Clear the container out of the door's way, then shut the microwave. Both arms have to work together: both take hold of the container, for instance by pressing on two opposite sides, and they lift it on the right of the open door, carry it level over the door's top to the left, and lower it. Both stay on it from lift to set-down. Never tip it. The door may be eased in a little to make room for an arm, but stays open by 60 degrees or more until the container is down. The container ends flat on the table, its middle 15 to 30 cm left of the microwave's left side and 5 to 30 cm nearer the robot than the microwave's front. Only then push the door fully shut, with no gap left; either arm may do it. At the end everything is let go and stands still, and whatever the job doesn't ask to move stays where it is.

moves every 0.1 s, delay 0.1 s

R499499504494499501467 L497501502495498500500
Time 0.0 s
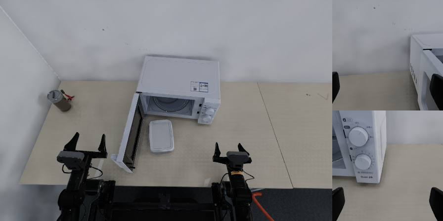C560 R568699319503529596600501496100 L418665320507502600599511493100

R497498508489499501467 L495502505490497499500
R492495519481497502481 L490505506482494498500
R488492529476495502500 L486507507476491497500
R475495541472492503500 L481512503471489497500
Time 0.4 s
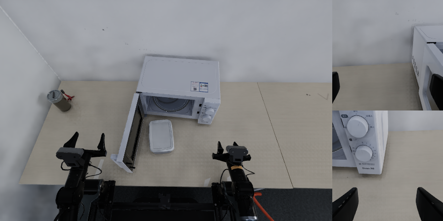C560 R567700322500545589600503498067 L416666321503514599599510495100

R465500547470491505500 L479516499468487497500
R452508545470491504500 L478518495466486497500
R444512540471491502500 L479519494466486496500
R436514531474493500500 L482517494469488496500
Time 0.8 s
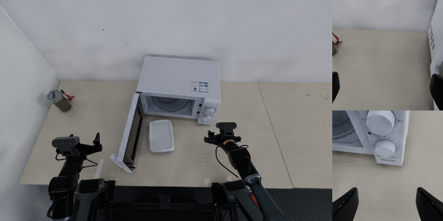C560 R554700336488572568599510507067 L409671320490548587599507507100

R433514525477494499500 L485515494472489496500
R431513517480496497500 L489511495478491498500
R430511513482497496500 L490508495483492499500
R430511508484498494500 L494504497491495500500
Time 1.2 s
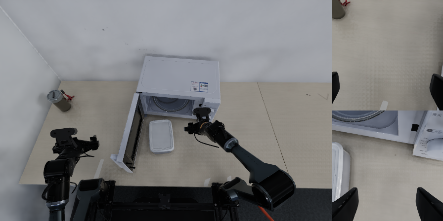C560 R530706344484588544599512512067 L405676318484572568598507516100

R430511505485499493500 L496501499495497500500
R430512500485500492500
R431514497485501492500 L499499502
R439517492486501492500 L500499501
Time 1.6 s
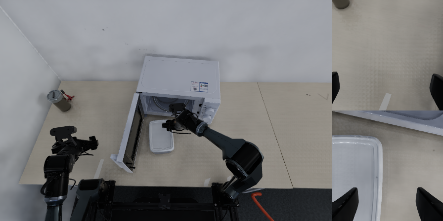C560 R505710346490595528599507512067 L404677317482576563598508519100

R446520488487501493500 L500498501
R464521488490501495500
R478521491493501496500
R491513495496501498500
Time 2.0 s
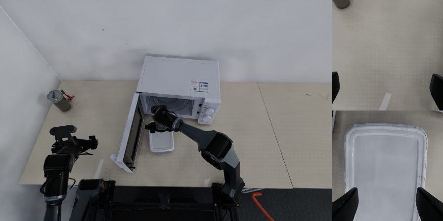C560 R488717343496599516599503512067 L403677318481576562598508520100

R497505497
hold
R499498499
R500498499
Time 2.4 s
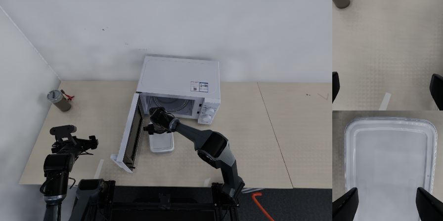C560 R487719343497599514599502511067 L404677318482576562598508520100

R500498499
hold
hold
hold
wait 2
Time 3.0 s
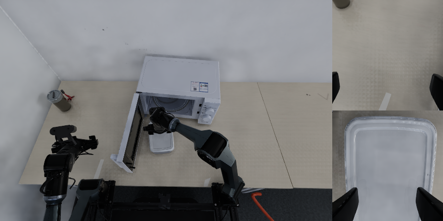C560 R487719342497599513599501511067 L404677318482576562598508520100

R500512499501501499500
R500524497
R501534497 L510498507500503496500
R500538501 L520496514500507493500
R503527502 L539492521500512488500
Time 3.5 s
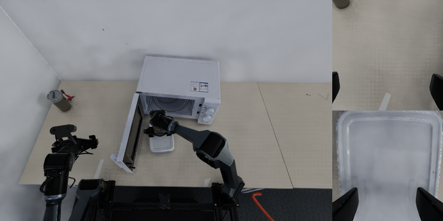C560 R487725340499599512600500509067 L404676318483577562598507519100

R506515501 L554488526501517484500
R517507493 L567489527500520481500
R529508486 L575492526498521480500
R539509481 L579503521495522482500
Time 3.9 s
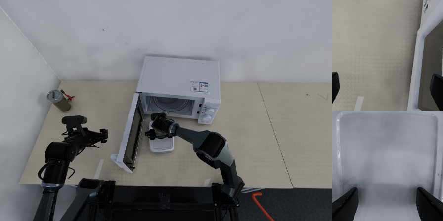C560 R489729339497599514600502510067 L421674326507579561600491500100

R541508480 L580511516492521484500
R543509479499501498500 L575517508492519487500
R545509480499501497500 L571518503492518489500
R545509479499501497500 L560513500495516492500
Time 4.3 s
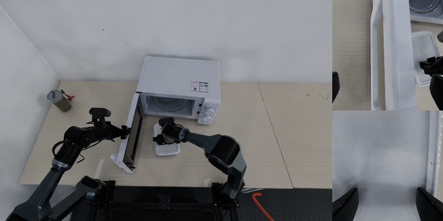C560 R499729332496599515599503511067 L446679330532582547594475478100

R546509478 L551509499497514494500
R536506484 L543500498499514495500
R525504490 L540493498501515496500
R516491496 L536481499503517498500
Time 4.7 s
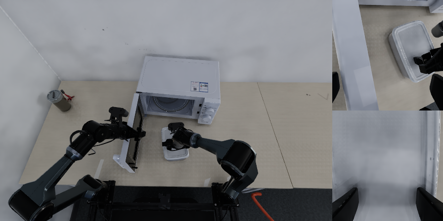C560 R510729326497599514600502509067 L461684329542584535589470465100

R511478498 L531471501504517498500
R506472485505500498500 L533460506506519498500
R500470472510500499500 L537457508506520499500
R496483451516500501500 L550473513504523499500
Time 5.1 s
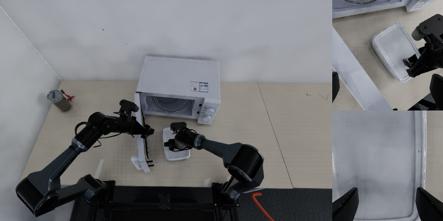C560 R512722322498599516600501509067 L473674331549582530580471448100

R497496437520500501500 L560490517502525500500
R500514448519501501500 L561519518498524501500
R501524465517502502500 L558538517496522501500
R502518485511501502500 L553550516496519500500
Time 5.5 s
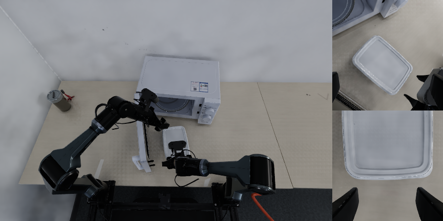C560 R511722303498594535600499510067 L491674338554583517565472429100

R499511495506500502500 L551552517497518499500
R498505500503498501500 L548552516500517497500
R500504501 L546553515501516496500
R501504501 L539553512502514495500
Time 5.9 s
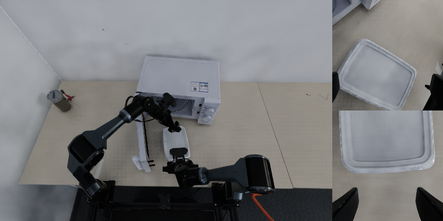C560 R511724301496591542600501507067 L506694343553584501550469419100

R501504501 L534551510502512495500
R501503500 L524544507502508496500
L517537506502506496500
L510525504502503496500
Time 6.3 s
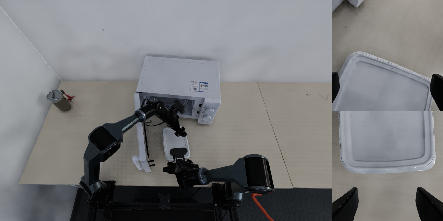C560 R511725301496591542600500509067 L516713345555584493538468413100

L506519502502501497500
L503510501
L502504500
hold
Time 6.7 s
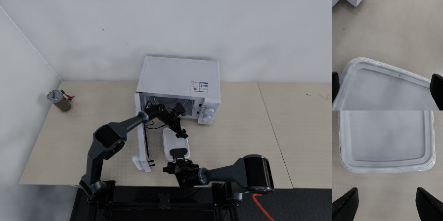C560 R511725301496590542600500509067 L517719346556583493536469412100

hold
hold
R498502508501498500500 L495502506501499497500
R496504515501495500500 L489503512501498496500
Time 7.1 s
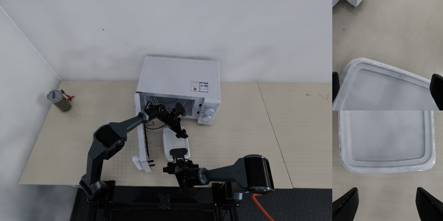C560 R511726301496590542600500510067 L518720346556582493536468412100

R497508513501496500500 L492504512499496496500
R499510508 L496504512496494497500
R501515504 L503509509492493498500
R501519503 L507514508488492498500
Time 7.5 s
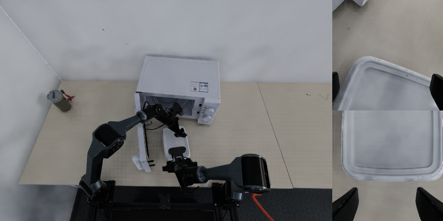C560 R510728304494590543599500514067 L516722348559580493537466414100

R500521505 L508515505488493498500
R499521507 L508514502490494498500
R499512512501501500500 L506510488491498499500
R500504516502501500500 L504506476492501500500
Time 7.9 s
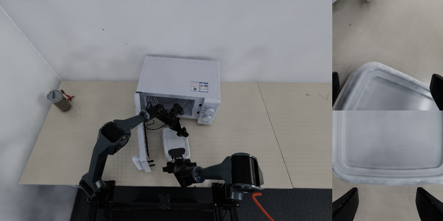C560 R510735305494590543599499515067 L519728349560579490543457421100

R500496518504501499500 L502503466490503501500
R499491519505501499500 L502503457489505501500
R500486515504500499500 L503495458489505501500
R501482512504500500500 L505489457489505501500
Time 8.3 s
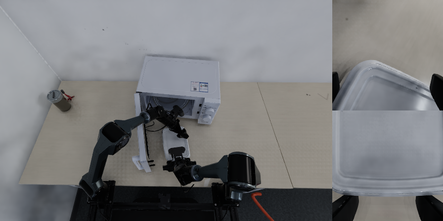C560 R510736307495590543599499514067 L518730348561579489544456422100

R503472509504500500500 L508479454488505501500
R505463507505500500500 L510471452488505501500
R508449506506497500500 L510457452489503501500
R509438505507495501500 L510446452489502501500
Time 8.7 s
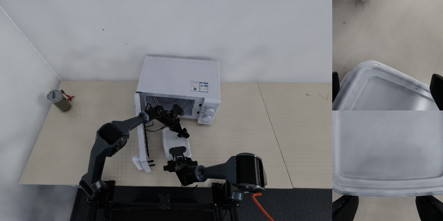C560 R511731305493590543599500516067 L519724346562578491545456422100

R509430509508493502500 L509439456489500500500
R510428511508492502500 L507437462490498499500
R510431515509490502500 L502440469491496499500
R512433518508492503500 L498444474491494499500
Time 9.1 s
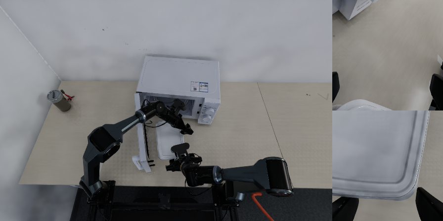C560 R512712305485587546596502528067 L521704344565576495548455425101

R511436521508493504500 L496448478492493498500
R509438523508493504500 L494451480492492498500
R506439525509493506500 L492455482492492498500
R503439526510492507500 L490457483492492498500
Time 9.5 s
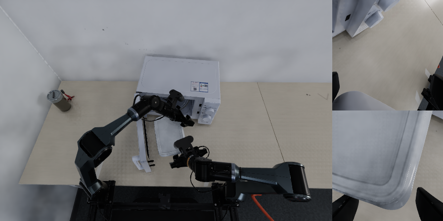C560 R515696307478586547591501541067 L520686347568573506554455429101

R501453523508496507500 L494473478491496499500
R499466518507499506500 L499487474490499501500
R498476515506502506500 L503497471489502501500
R497479514505503507500 L504500471489503502500
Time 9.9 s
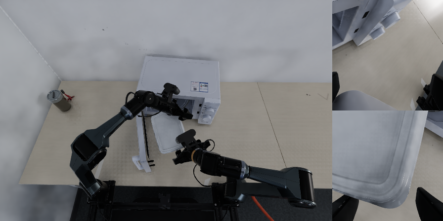C560 R516688310474584547587500549067 L516677350570571513558454433101

R497479514505503507500 L505500471489503501500
R497478514506503508500 L505500471489503501500
R496478513506503508500 L505501471490503501500
R496478513506503508500 L505501471490503501500
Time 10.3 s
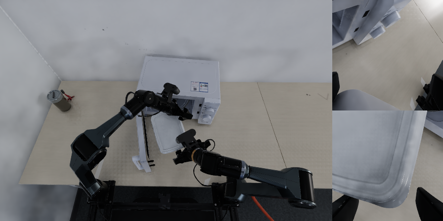C560 R516688310474585547587500549067 L516677350569571512559454433101

R496479513505503508500 L505501471490503501500
R496479513505503508500 L505501471490503501500
R496483513505503507500 L506506471489503501500
R496487513505504507500 L507511471488504502500
R497496512505504507500 L508522471487504502500
R498505511504504507500 L510533470486504503500
R498513510504504507500 L512543471485504504500
R499517510503504506500 L513548470484505504500
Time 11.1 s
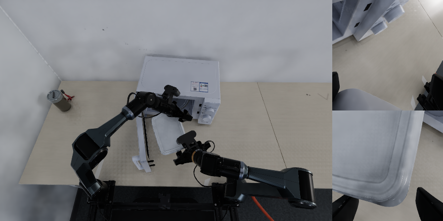C560 R517693309475585546588501547067 L517683349568573510559453434101

R498511511504504506500 L513540471485505503500
R499512511503504506500 L512540470486505503500
R499516511503505505500 L513542470486505503500
R498517511503504505500 L513542469486505503500
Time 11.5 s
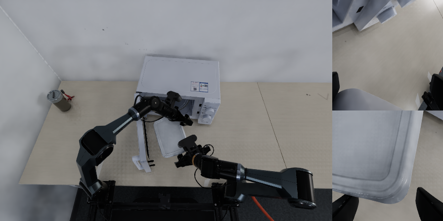C560 R519702309475586545589502545067 L518695349566575504560451437101

R499520510502505504500 L513544469485505504500
R499521510502505504500 L513545468485505504500
R499519510502505504500 L512541467485505504500
R500520510502505503500 L512542467485506504500
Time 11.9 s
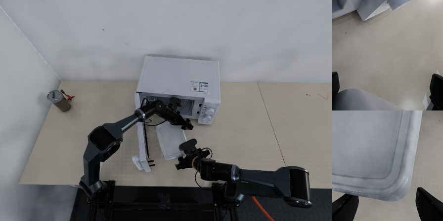C560 R520713308477586545590502543067 L520709348564577499561449439101

R501522511502505503500 L513543466485506504500
R501514511502505503500 L512533466486505503500
R501513511502506502500 L512528466487505502500
R501511512502506502500 L513524466487505502500
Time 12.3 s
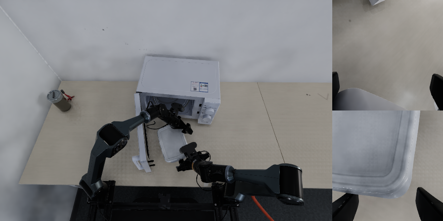C560 R522722308478587544591502542067 L521722348561579493562448441101

R500507512503506502500 L513518467488505502500
R500505513503506502500 L512517466488505502500
R500504514503506502500 L511516467488505501500
R500501514503506502500 L511512466488505501500
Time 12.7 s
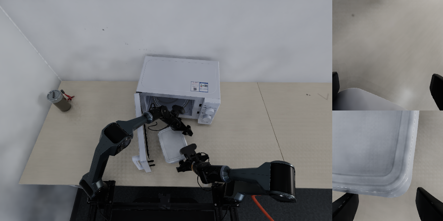C560 R522727308479587544591501541067 L522729348559580491562447442101

R500500514503506502500 L510511466488505501500
R500499515504506502500 L510510467488505501500
R500497515504507502500 L510507466488505501500
R502496516504507502500 L510507466489504501500
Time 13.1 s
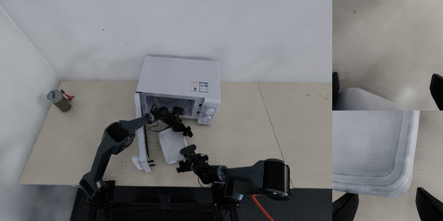C560 R522731308479587544592501540067 L522733348559580489562447442101

R503495516504506502500 L510507466489504501500
R505496517504506502500 L511507467489504501500
R505495518505507502500 L511508467489504501500
R506495518505507502500 L511509466489504501500
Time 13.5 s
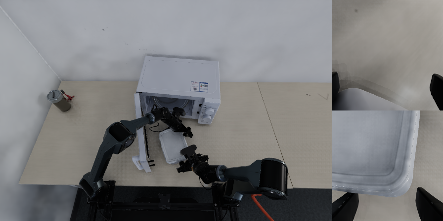C560 R523733308479587544591502541067 L523735348559580489562447442101

R505494517505507501500 L510507466489504501500
R504492516505507501500 L510506465489504501500
R504491516505507500500 L509505465489504501500
R504491516504507500500 L509504465489504501500
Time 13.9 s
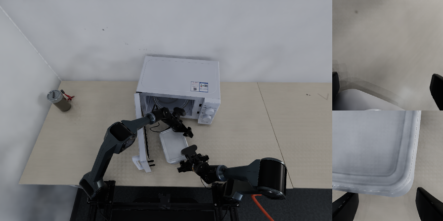C560 R523733309478587544591503540067 L523736348559580489562446442101

R503491516505507500500 L508504465489504501500
R503491516505507500500 L508504465489504501500
R503491516504507501500 L508504465489504501500
R503490516505507501500 L508504465489504501500
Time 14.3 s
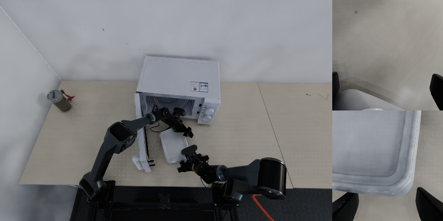C560 R524734309478587544592503540067 L524736348559580489561446442101

R503490516505507501500 L508503465489504501500
R502493511503505500500 L506502475493503501500
R501496506502503500500 L504501486496501500500
R503496497501502500500 L501498500498500499500
R505497487500501500500 L498496513499500499500
R505489484500502499500 L490486515504502500500
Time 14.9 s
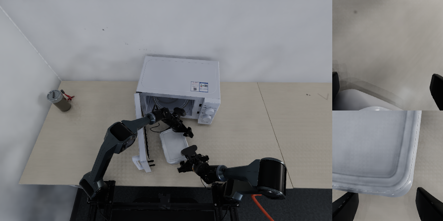C560 R524734308478587543591503541067 L524736348559580488561446442101

R505481485499504498500 L482476516509503501500
R499480492499505498500 L477470510513504503500
R493482497499505498500 L477468503514505503500
R490485500500504499500 L480472499512505503500
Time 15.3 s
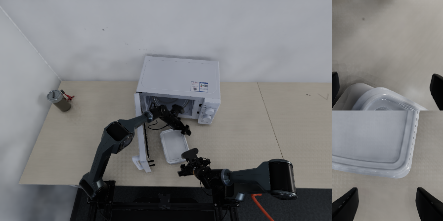C560 R523729303480588543592502538067 L519730351557582493560453436101

R491488501500503499500 L485479500510504502500
R492492503500503498500 L488483500510504502500
R493495504499503498500 L490485499510503502500
R493497504499503498500 L492486498510503501500
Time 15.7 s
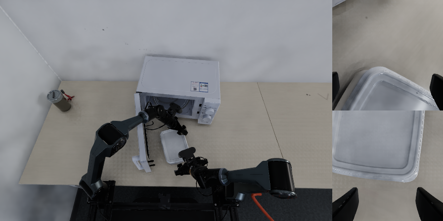C560 R520726303481588543593502536067 L515726350555584498559459430101

R493497504499503498500 L494487497509503501500
R494497504500503498500 L494488498508503501500
R495497505500503499500 L494488498508503501500
R496498505500504499500 L495489499510503501500
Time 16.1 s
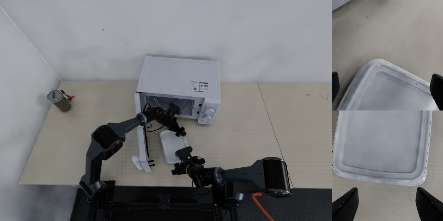C560 R517726303483589543594501535067 L513723349553584502557466426101

R497499504499504499500 L496490500511504501500
R498499504499504499500 L498492501509503501500
R500498504500504499500 L499493502506502500500
R501498503 L499494502503501500500
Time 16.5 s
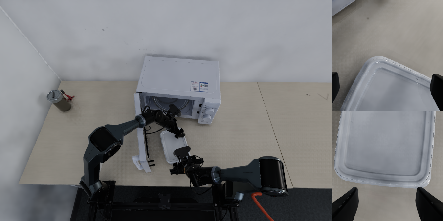C560 R516726304484589542594501534067 L512722348552585507555473421101

R502498503 L499494502
R502497503 L499494502
R501497503 L499494502
R501498502 L499494501
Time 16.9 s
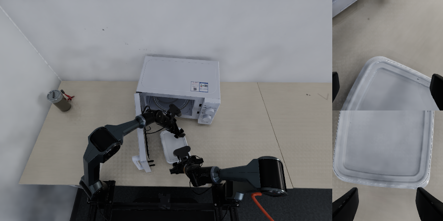C560 R516726304485589543594500533067 L512722348552585508555474421101

L499496501
L499498501
hold
hold
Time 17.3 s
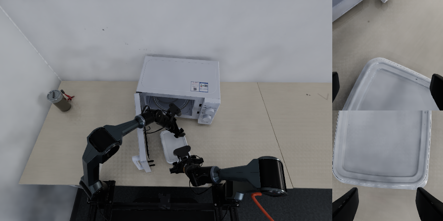C560 R516726304486589543595500532067 L512721349553585509555474420101

hold
R491501495499504500500 L499502497497503501500
R483503490498508500500 L498503493494506501500
R486505490498507501500 L500504494493505501500
R492506493499504501500 L502505497492501499500
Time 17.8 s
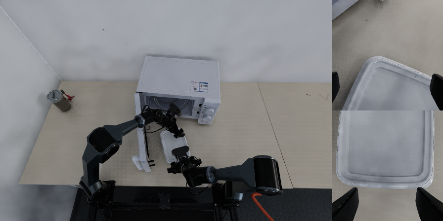C560 R513726304488590543596500527067 L511720348552585506552474419101

R498509497 L505509500490497498500
R499512498 L507510503489495497500
R498514498 L508512504488494496500
R498517497 L508514504487493496500
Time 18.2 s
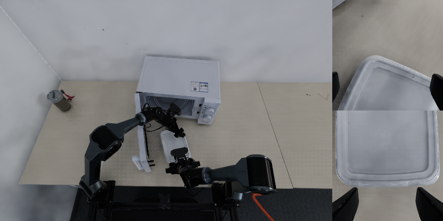C560 R513729303490590543598500522067 L513722348554584500553466422101

R497520499 L510517501487493496500
R497522501 L511519498488494497500
R496515506501497500500 L510516486489497498500
R496507511 L508513475489500499500
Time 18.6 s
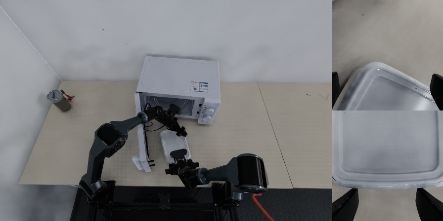C560 R512734304490590543597500523067 L515727349557582495556457429101

R497499512503498500500 L506510467489502500500
R495495511503498500500 L505510461488504501500
R496492511504498500500 L505510458487504502500
R497488510504498500500 L506504457486504502500
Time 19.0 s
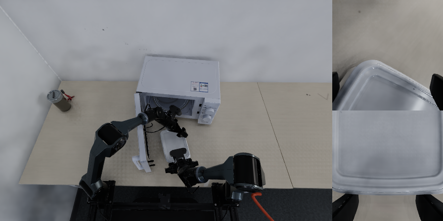C560 R512736305490590543597500523067 L516728347558581495556455430101

R498484508504498500500 L507498456486504503500
R500475506504497500500 L509488455486504502500
R501467504504497500500 L511480454487504502500
R501473505504497500500 L511485455487505502500
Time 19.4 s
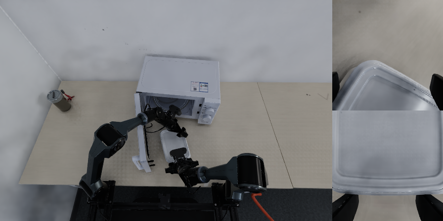C560 R512733304489590543597500524067 L515726347558581496557455431101

R500481507504498500500 L510492456487505502500
R498488508504498500500 L509499457486505502500
R497490508504498500500 L508501458486505502500
R497491509504498500500 L508502458486506502500
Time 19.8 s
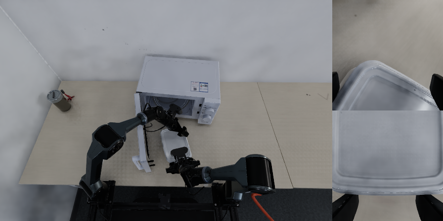C560 R513729304489590543597500524067 L516722346558581496558456432101

R497491509504498500500 L508502458486506502500
R497491509504498500500 L508502458486506502500
R497491509504498500500 L508502458486506502500
R499480508505497501500 L510491458487505501500
R500468507505495502500 L511479457487504501500
R503451508506493503500 L512461459489502500500
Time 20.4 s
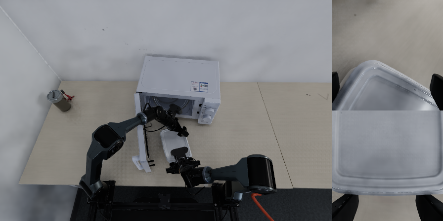C560 R513728304489590543597500525067 L516721346558581496558455432101

R504439510507491503500 L512449461490500499500
R503433514509488504500 L510444464490499498500
R502431517510486504500 L509443468491498497500
R498450515508489504500 L508464467490500498500
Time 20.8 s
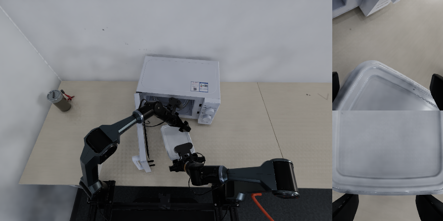C560 R516712304484588544595502530067 L517704347561579502560456433101

R494468513507492503500 L508484465489502500500
R491481511506494504500 L509498463487504501500
R490485510506495504500 L510502463487504501500
R490485510507495504500 L510502463487505501500
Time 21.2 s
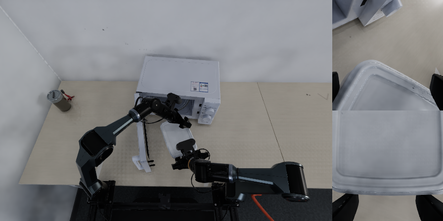C560 R518705305483588544594501534067 L517697347562578505561455434101

R489485510507495504500 L510502464488505501500
R489485510507495504500 L510502464488505501500
R489485511507495504500 L510502464488504501500
R490475513508493505500 L509491467489503500500
R491464515509491506500 L508481470489501499500
R492448520510488508500 L505465475491498497500
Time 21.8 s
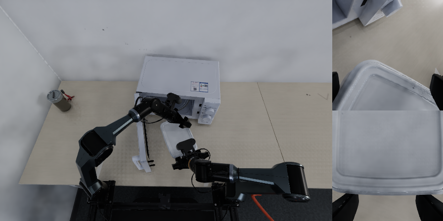C560 R518704305482588544593501536067 L516695348562578506561455435101

R491436525512485509500 L502454478493496496500
R489428529513482510500 L498446482495494495500
R487423532515481510500 L496443484496493494500
R483422534516480511500 L491444485496491494500
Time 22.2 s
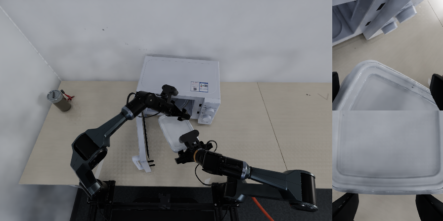C560 R519689310474586544589504545067 L513680352565574516565456438101

R479422536516480511500 L488445486496491493500
R473426536516479511500 L482450486496490494500
R468429536516480511500 L478453486496490494500
R459437535514480510500 L471459486496490494500
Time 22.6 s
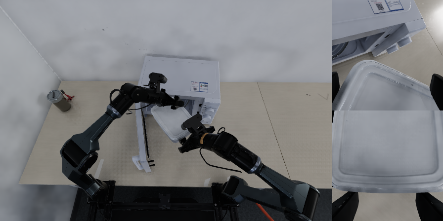C560 R516670318460581543579507560067 L503661357565569532572457445101

R453443534513481510500 L467463487497490494500
R444451532512482510500 L461469487497490494500
R438456530511483511500 L456477487497490494500
R431465528510484511500 L451488486496490494500
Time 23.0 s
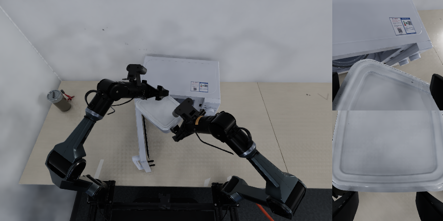C560 R505657326449578537566507575067 L484648361559565547580460455101

R426472526509485511500 L449495485496490495500
R423480523508487511500 L450502484496491494500
R421483521507488511500 L450506485496492494500
R419490519507490511500 L452513486495494493500
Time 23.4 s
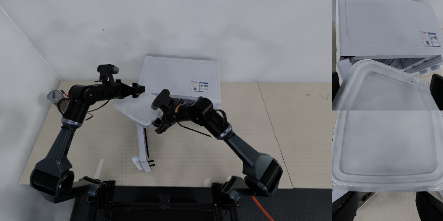C560 R486655332442577528551507586067 L459646362549563560587463469101

R418494517507492511500 L453518487496495493500
R418502514506494511500 L456525487496497492500
R417506513506495511500 L458530488496497492500
R419513511506497511500 L463537489496499491500
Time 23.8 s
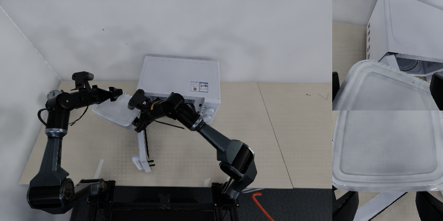C560 R464662334440577520541508591067 L434653362540563567591464480101

R422518510506499511500 L468542490496501491500
R426524508507501512500 L475548491496504491500
R429527507507503512500 L481553492495506490500
R433531504507506512500 L489561493493509489500
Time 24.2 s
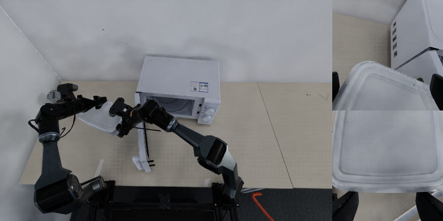C560 R445677334441579517538509592067 L414667361534563570593465486101

R436531501507508513500 L494566492492510488500
R441530495507512514500 L503568489491514488500
R446529491508514516500 L511568486489517488500
R455521488508515516500 L522559482488519488500
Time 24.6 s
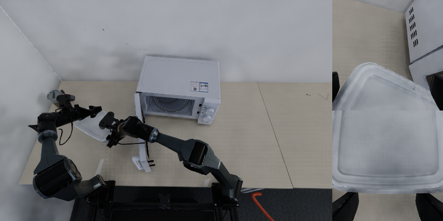C560 R431699330446581523547507588067 L403688361537566565592465483101

R463513486508515516500 L529550479487520488500
R470503487509513516500 L534539477487520488500
R475498488509512515500 L535533476487520488500
R477495492508510514500 L534531476487519489500
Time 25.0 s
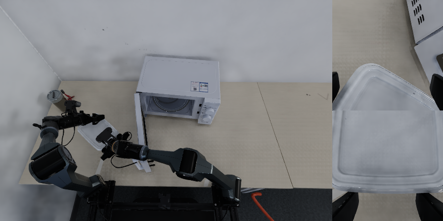C560 R425714323450578537564505577067 L404702359547570554588463472101

R479495495508510512500 L534530476487518490500
R480497500508509511500 L531530478487516490500
R482498504508508509500 L530530479487516490500
R480500508508507509500 L526533481487514490500
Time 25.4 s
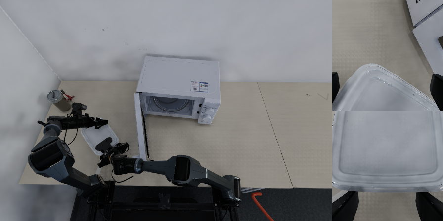C560 R423723317454575547574504567067 L407711357553573543584461463101

R479502512508506509500 L522536484488513491500
R478502516507504508500 L518536486489511491500
R478501520507502507500 L515536488490509491500
R480495520507500507500 L514531489491506491500
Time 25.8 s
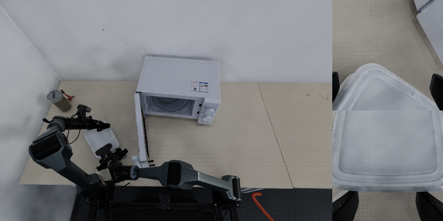C560 R419733317457573553580504560067 L407721357556575535581459457101

R482490520506499507500 L515527488492505491500
R485484519506499507500 L518521487492504490500
R488487517505498505500 L520518485492503489500
R491488516505498504500 L522514483491503489500
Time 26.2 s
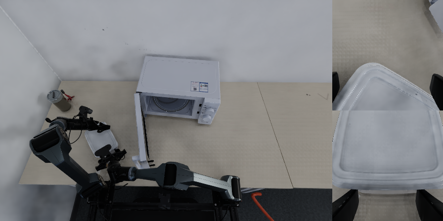C560 R416737318456571555581505558067 L404728359556576534580461455101

R492488516505497504500 L522512482491502489500
R493488515505497504500 L522511482491502489500
R493488515505497503500 L522511482491502489500
R493488514504497503500 L522511482490502489500
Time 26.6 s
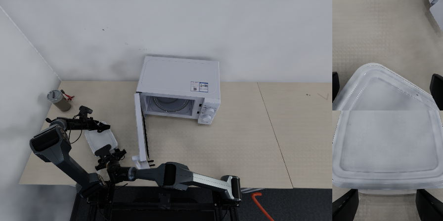C560 R416737318456570556582505558067 L404728360556575535580462454101

R493487514504496503500 L522511482490502490500
R493487514504496503500 L522511481490502490500
R493487514504497503500 L522511481490502490500
R493487514504496503500 L521511482490502490500
R493487514504496503500 L522511482490502489500
R495490510504497501500 L514507489492500492500
R497494506503497499500 L507503497494499495500
R502495499503497497500 L501500505495498496500
R506497492502497497500 L495498512496497497500
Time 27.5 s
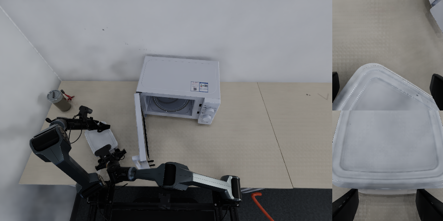C560 R416737318456570556581504558067 L404728360556575535581461456101

R508490489501498498500 L496491511498499497500
R507480488 L499485507499500497500
R503461491 L503473501498500497500
R500448495502497500500 L505461499498500497500
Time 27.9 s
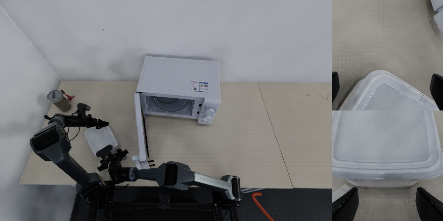C560 R419736318459572556581501559067 L402726363555576535581460458101

R503433503501493497500 L503446499503491497500
R506422509500489494500 L503439498508482496500
R513418518499484492500 L502441497510477495500
R520418527498482491500 L501447498510476494500
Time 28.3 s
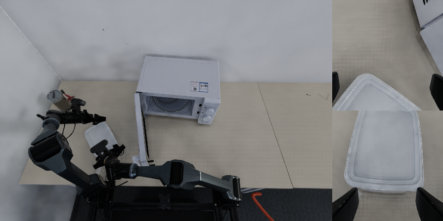C560 R420717318458574553577498564067 L403709362551574544585462464101

R534429532498481490500 L499460500508479495500
R544438532498482489500 L499469501506483495500
R553456522497484489500 L499483502503489496500
R558470513496486488500 L499492502501494497500
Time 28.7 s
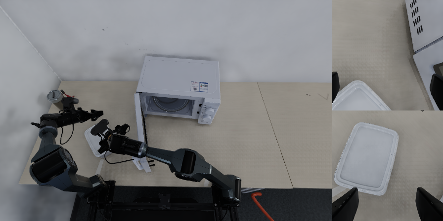C560 R431695329459581542563492577067 L403695362543568560590463478101

R554485501495490490500 L499498502500497497500
R548495493495494491500 L500499501500498497500
R550500488494502494500 L500499501500498497500
R554500487494508496500 L499499501500498498500
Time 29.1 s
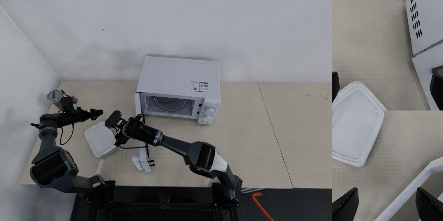C560 R449689331465587534555490583067 L403694362542567561590462480101

R563503492495519497500
R568505500497526498500
R568504510501530500500
R566501518505531501500
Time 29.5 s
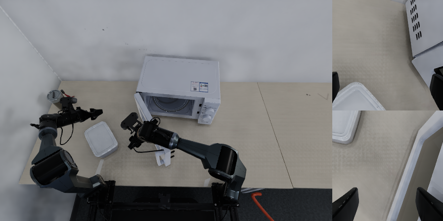C560 R469690327475591534569492572067 L402694362542566562590461481101

R562498527508531503500
R558496533510530505500
R553495541512528506500
R551495547513527507500
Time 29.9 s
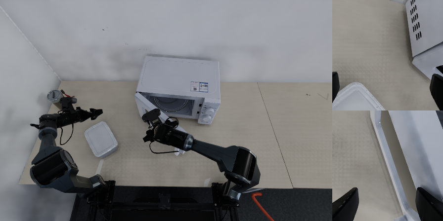C560 R489691335489588546590489543066 L402694362542566562590461481101

R542494548513524506500
R534494547513521506500
R524493541512516506500
R517495537510512505500
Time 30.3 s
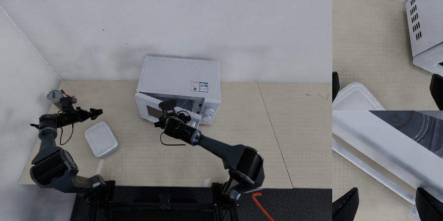C560 R504690349499582558599491514066 L402694362542566562590461481101

R511497530509509504500
R508498526507507503500
R504497523507505504500
R502496521507504504500
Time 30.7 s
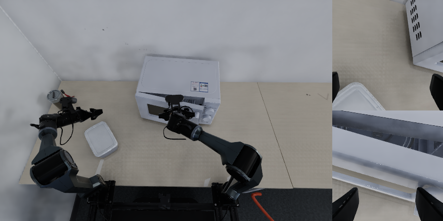C560 R509691358505578563600493500066 L402694362542566562590461481101

R501495521507503504500
R500495521506503503500
R501494523507503503500
R503494527508503502500
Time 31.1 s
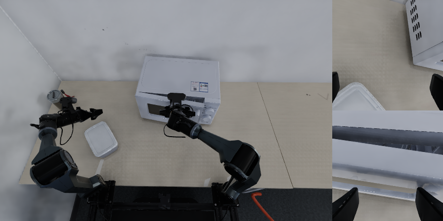C560 R509691361506576564600498493066 L402694362542566562590461481101

R504492528507501501500
R504491530507498499500
R504491528507496497500
R504491525507496497500
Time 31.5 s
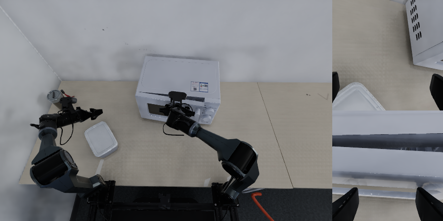C560 R509691363507576564599502487066 L402694362542566562590461481101

R503491523507495497500
R502491518506495497500
R498492510504496499500
R497493508504497500500
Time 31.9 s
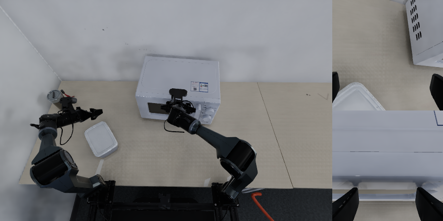C560 R511691368508574567599499489066 L402694362542566562590461481101

R498493508504497500500
R497494507503497500500
R496493494503497500500
R494493481503497500500
R492488462503498500500
R491486446
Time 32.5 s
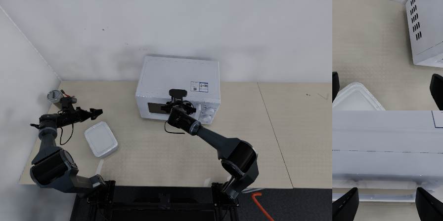C560 R511689366507572569600499491066 L402694362542566562590461481101

R494488446
R499491454
R502495472
R503499484
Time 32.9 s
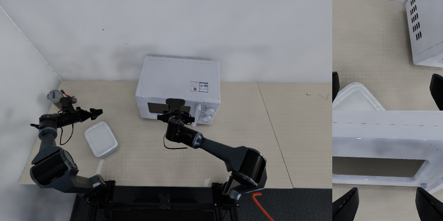C560 R507685352505571570600500493066 L402694362542566562590461481101

R504501491
R504502492
R503501492
R503501493
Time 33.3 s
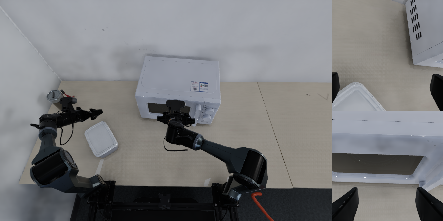C560 R507684350506571570600500492066 L402694362542566562590461481101

R502501494
R502501497
R501501498
hold
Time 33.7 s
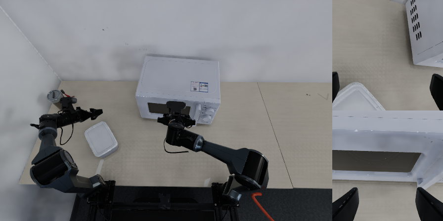C560 R508685349507571570600499491066 L402694362542566562590461481101

hold
hold
hold
hold
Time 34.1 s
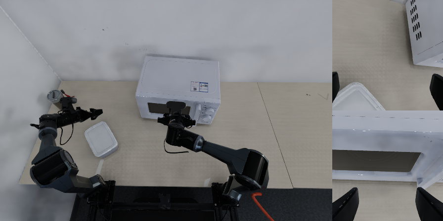C560 R508685349507571570600499491066 L402694362542566562590461481101

hold
hold
hold
hold
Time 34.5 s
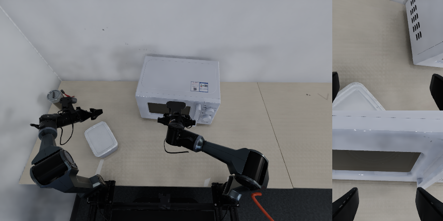C560 R508685349507571570600499491066 L402694362542566562590461481101

hold
hold
hold
hold
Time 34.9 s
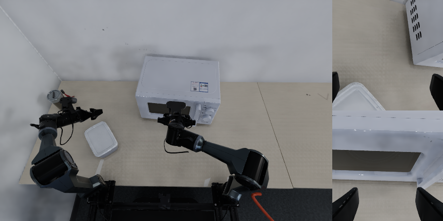C560 R508685349507571570600499491066 L402694362542566562590461481101

done
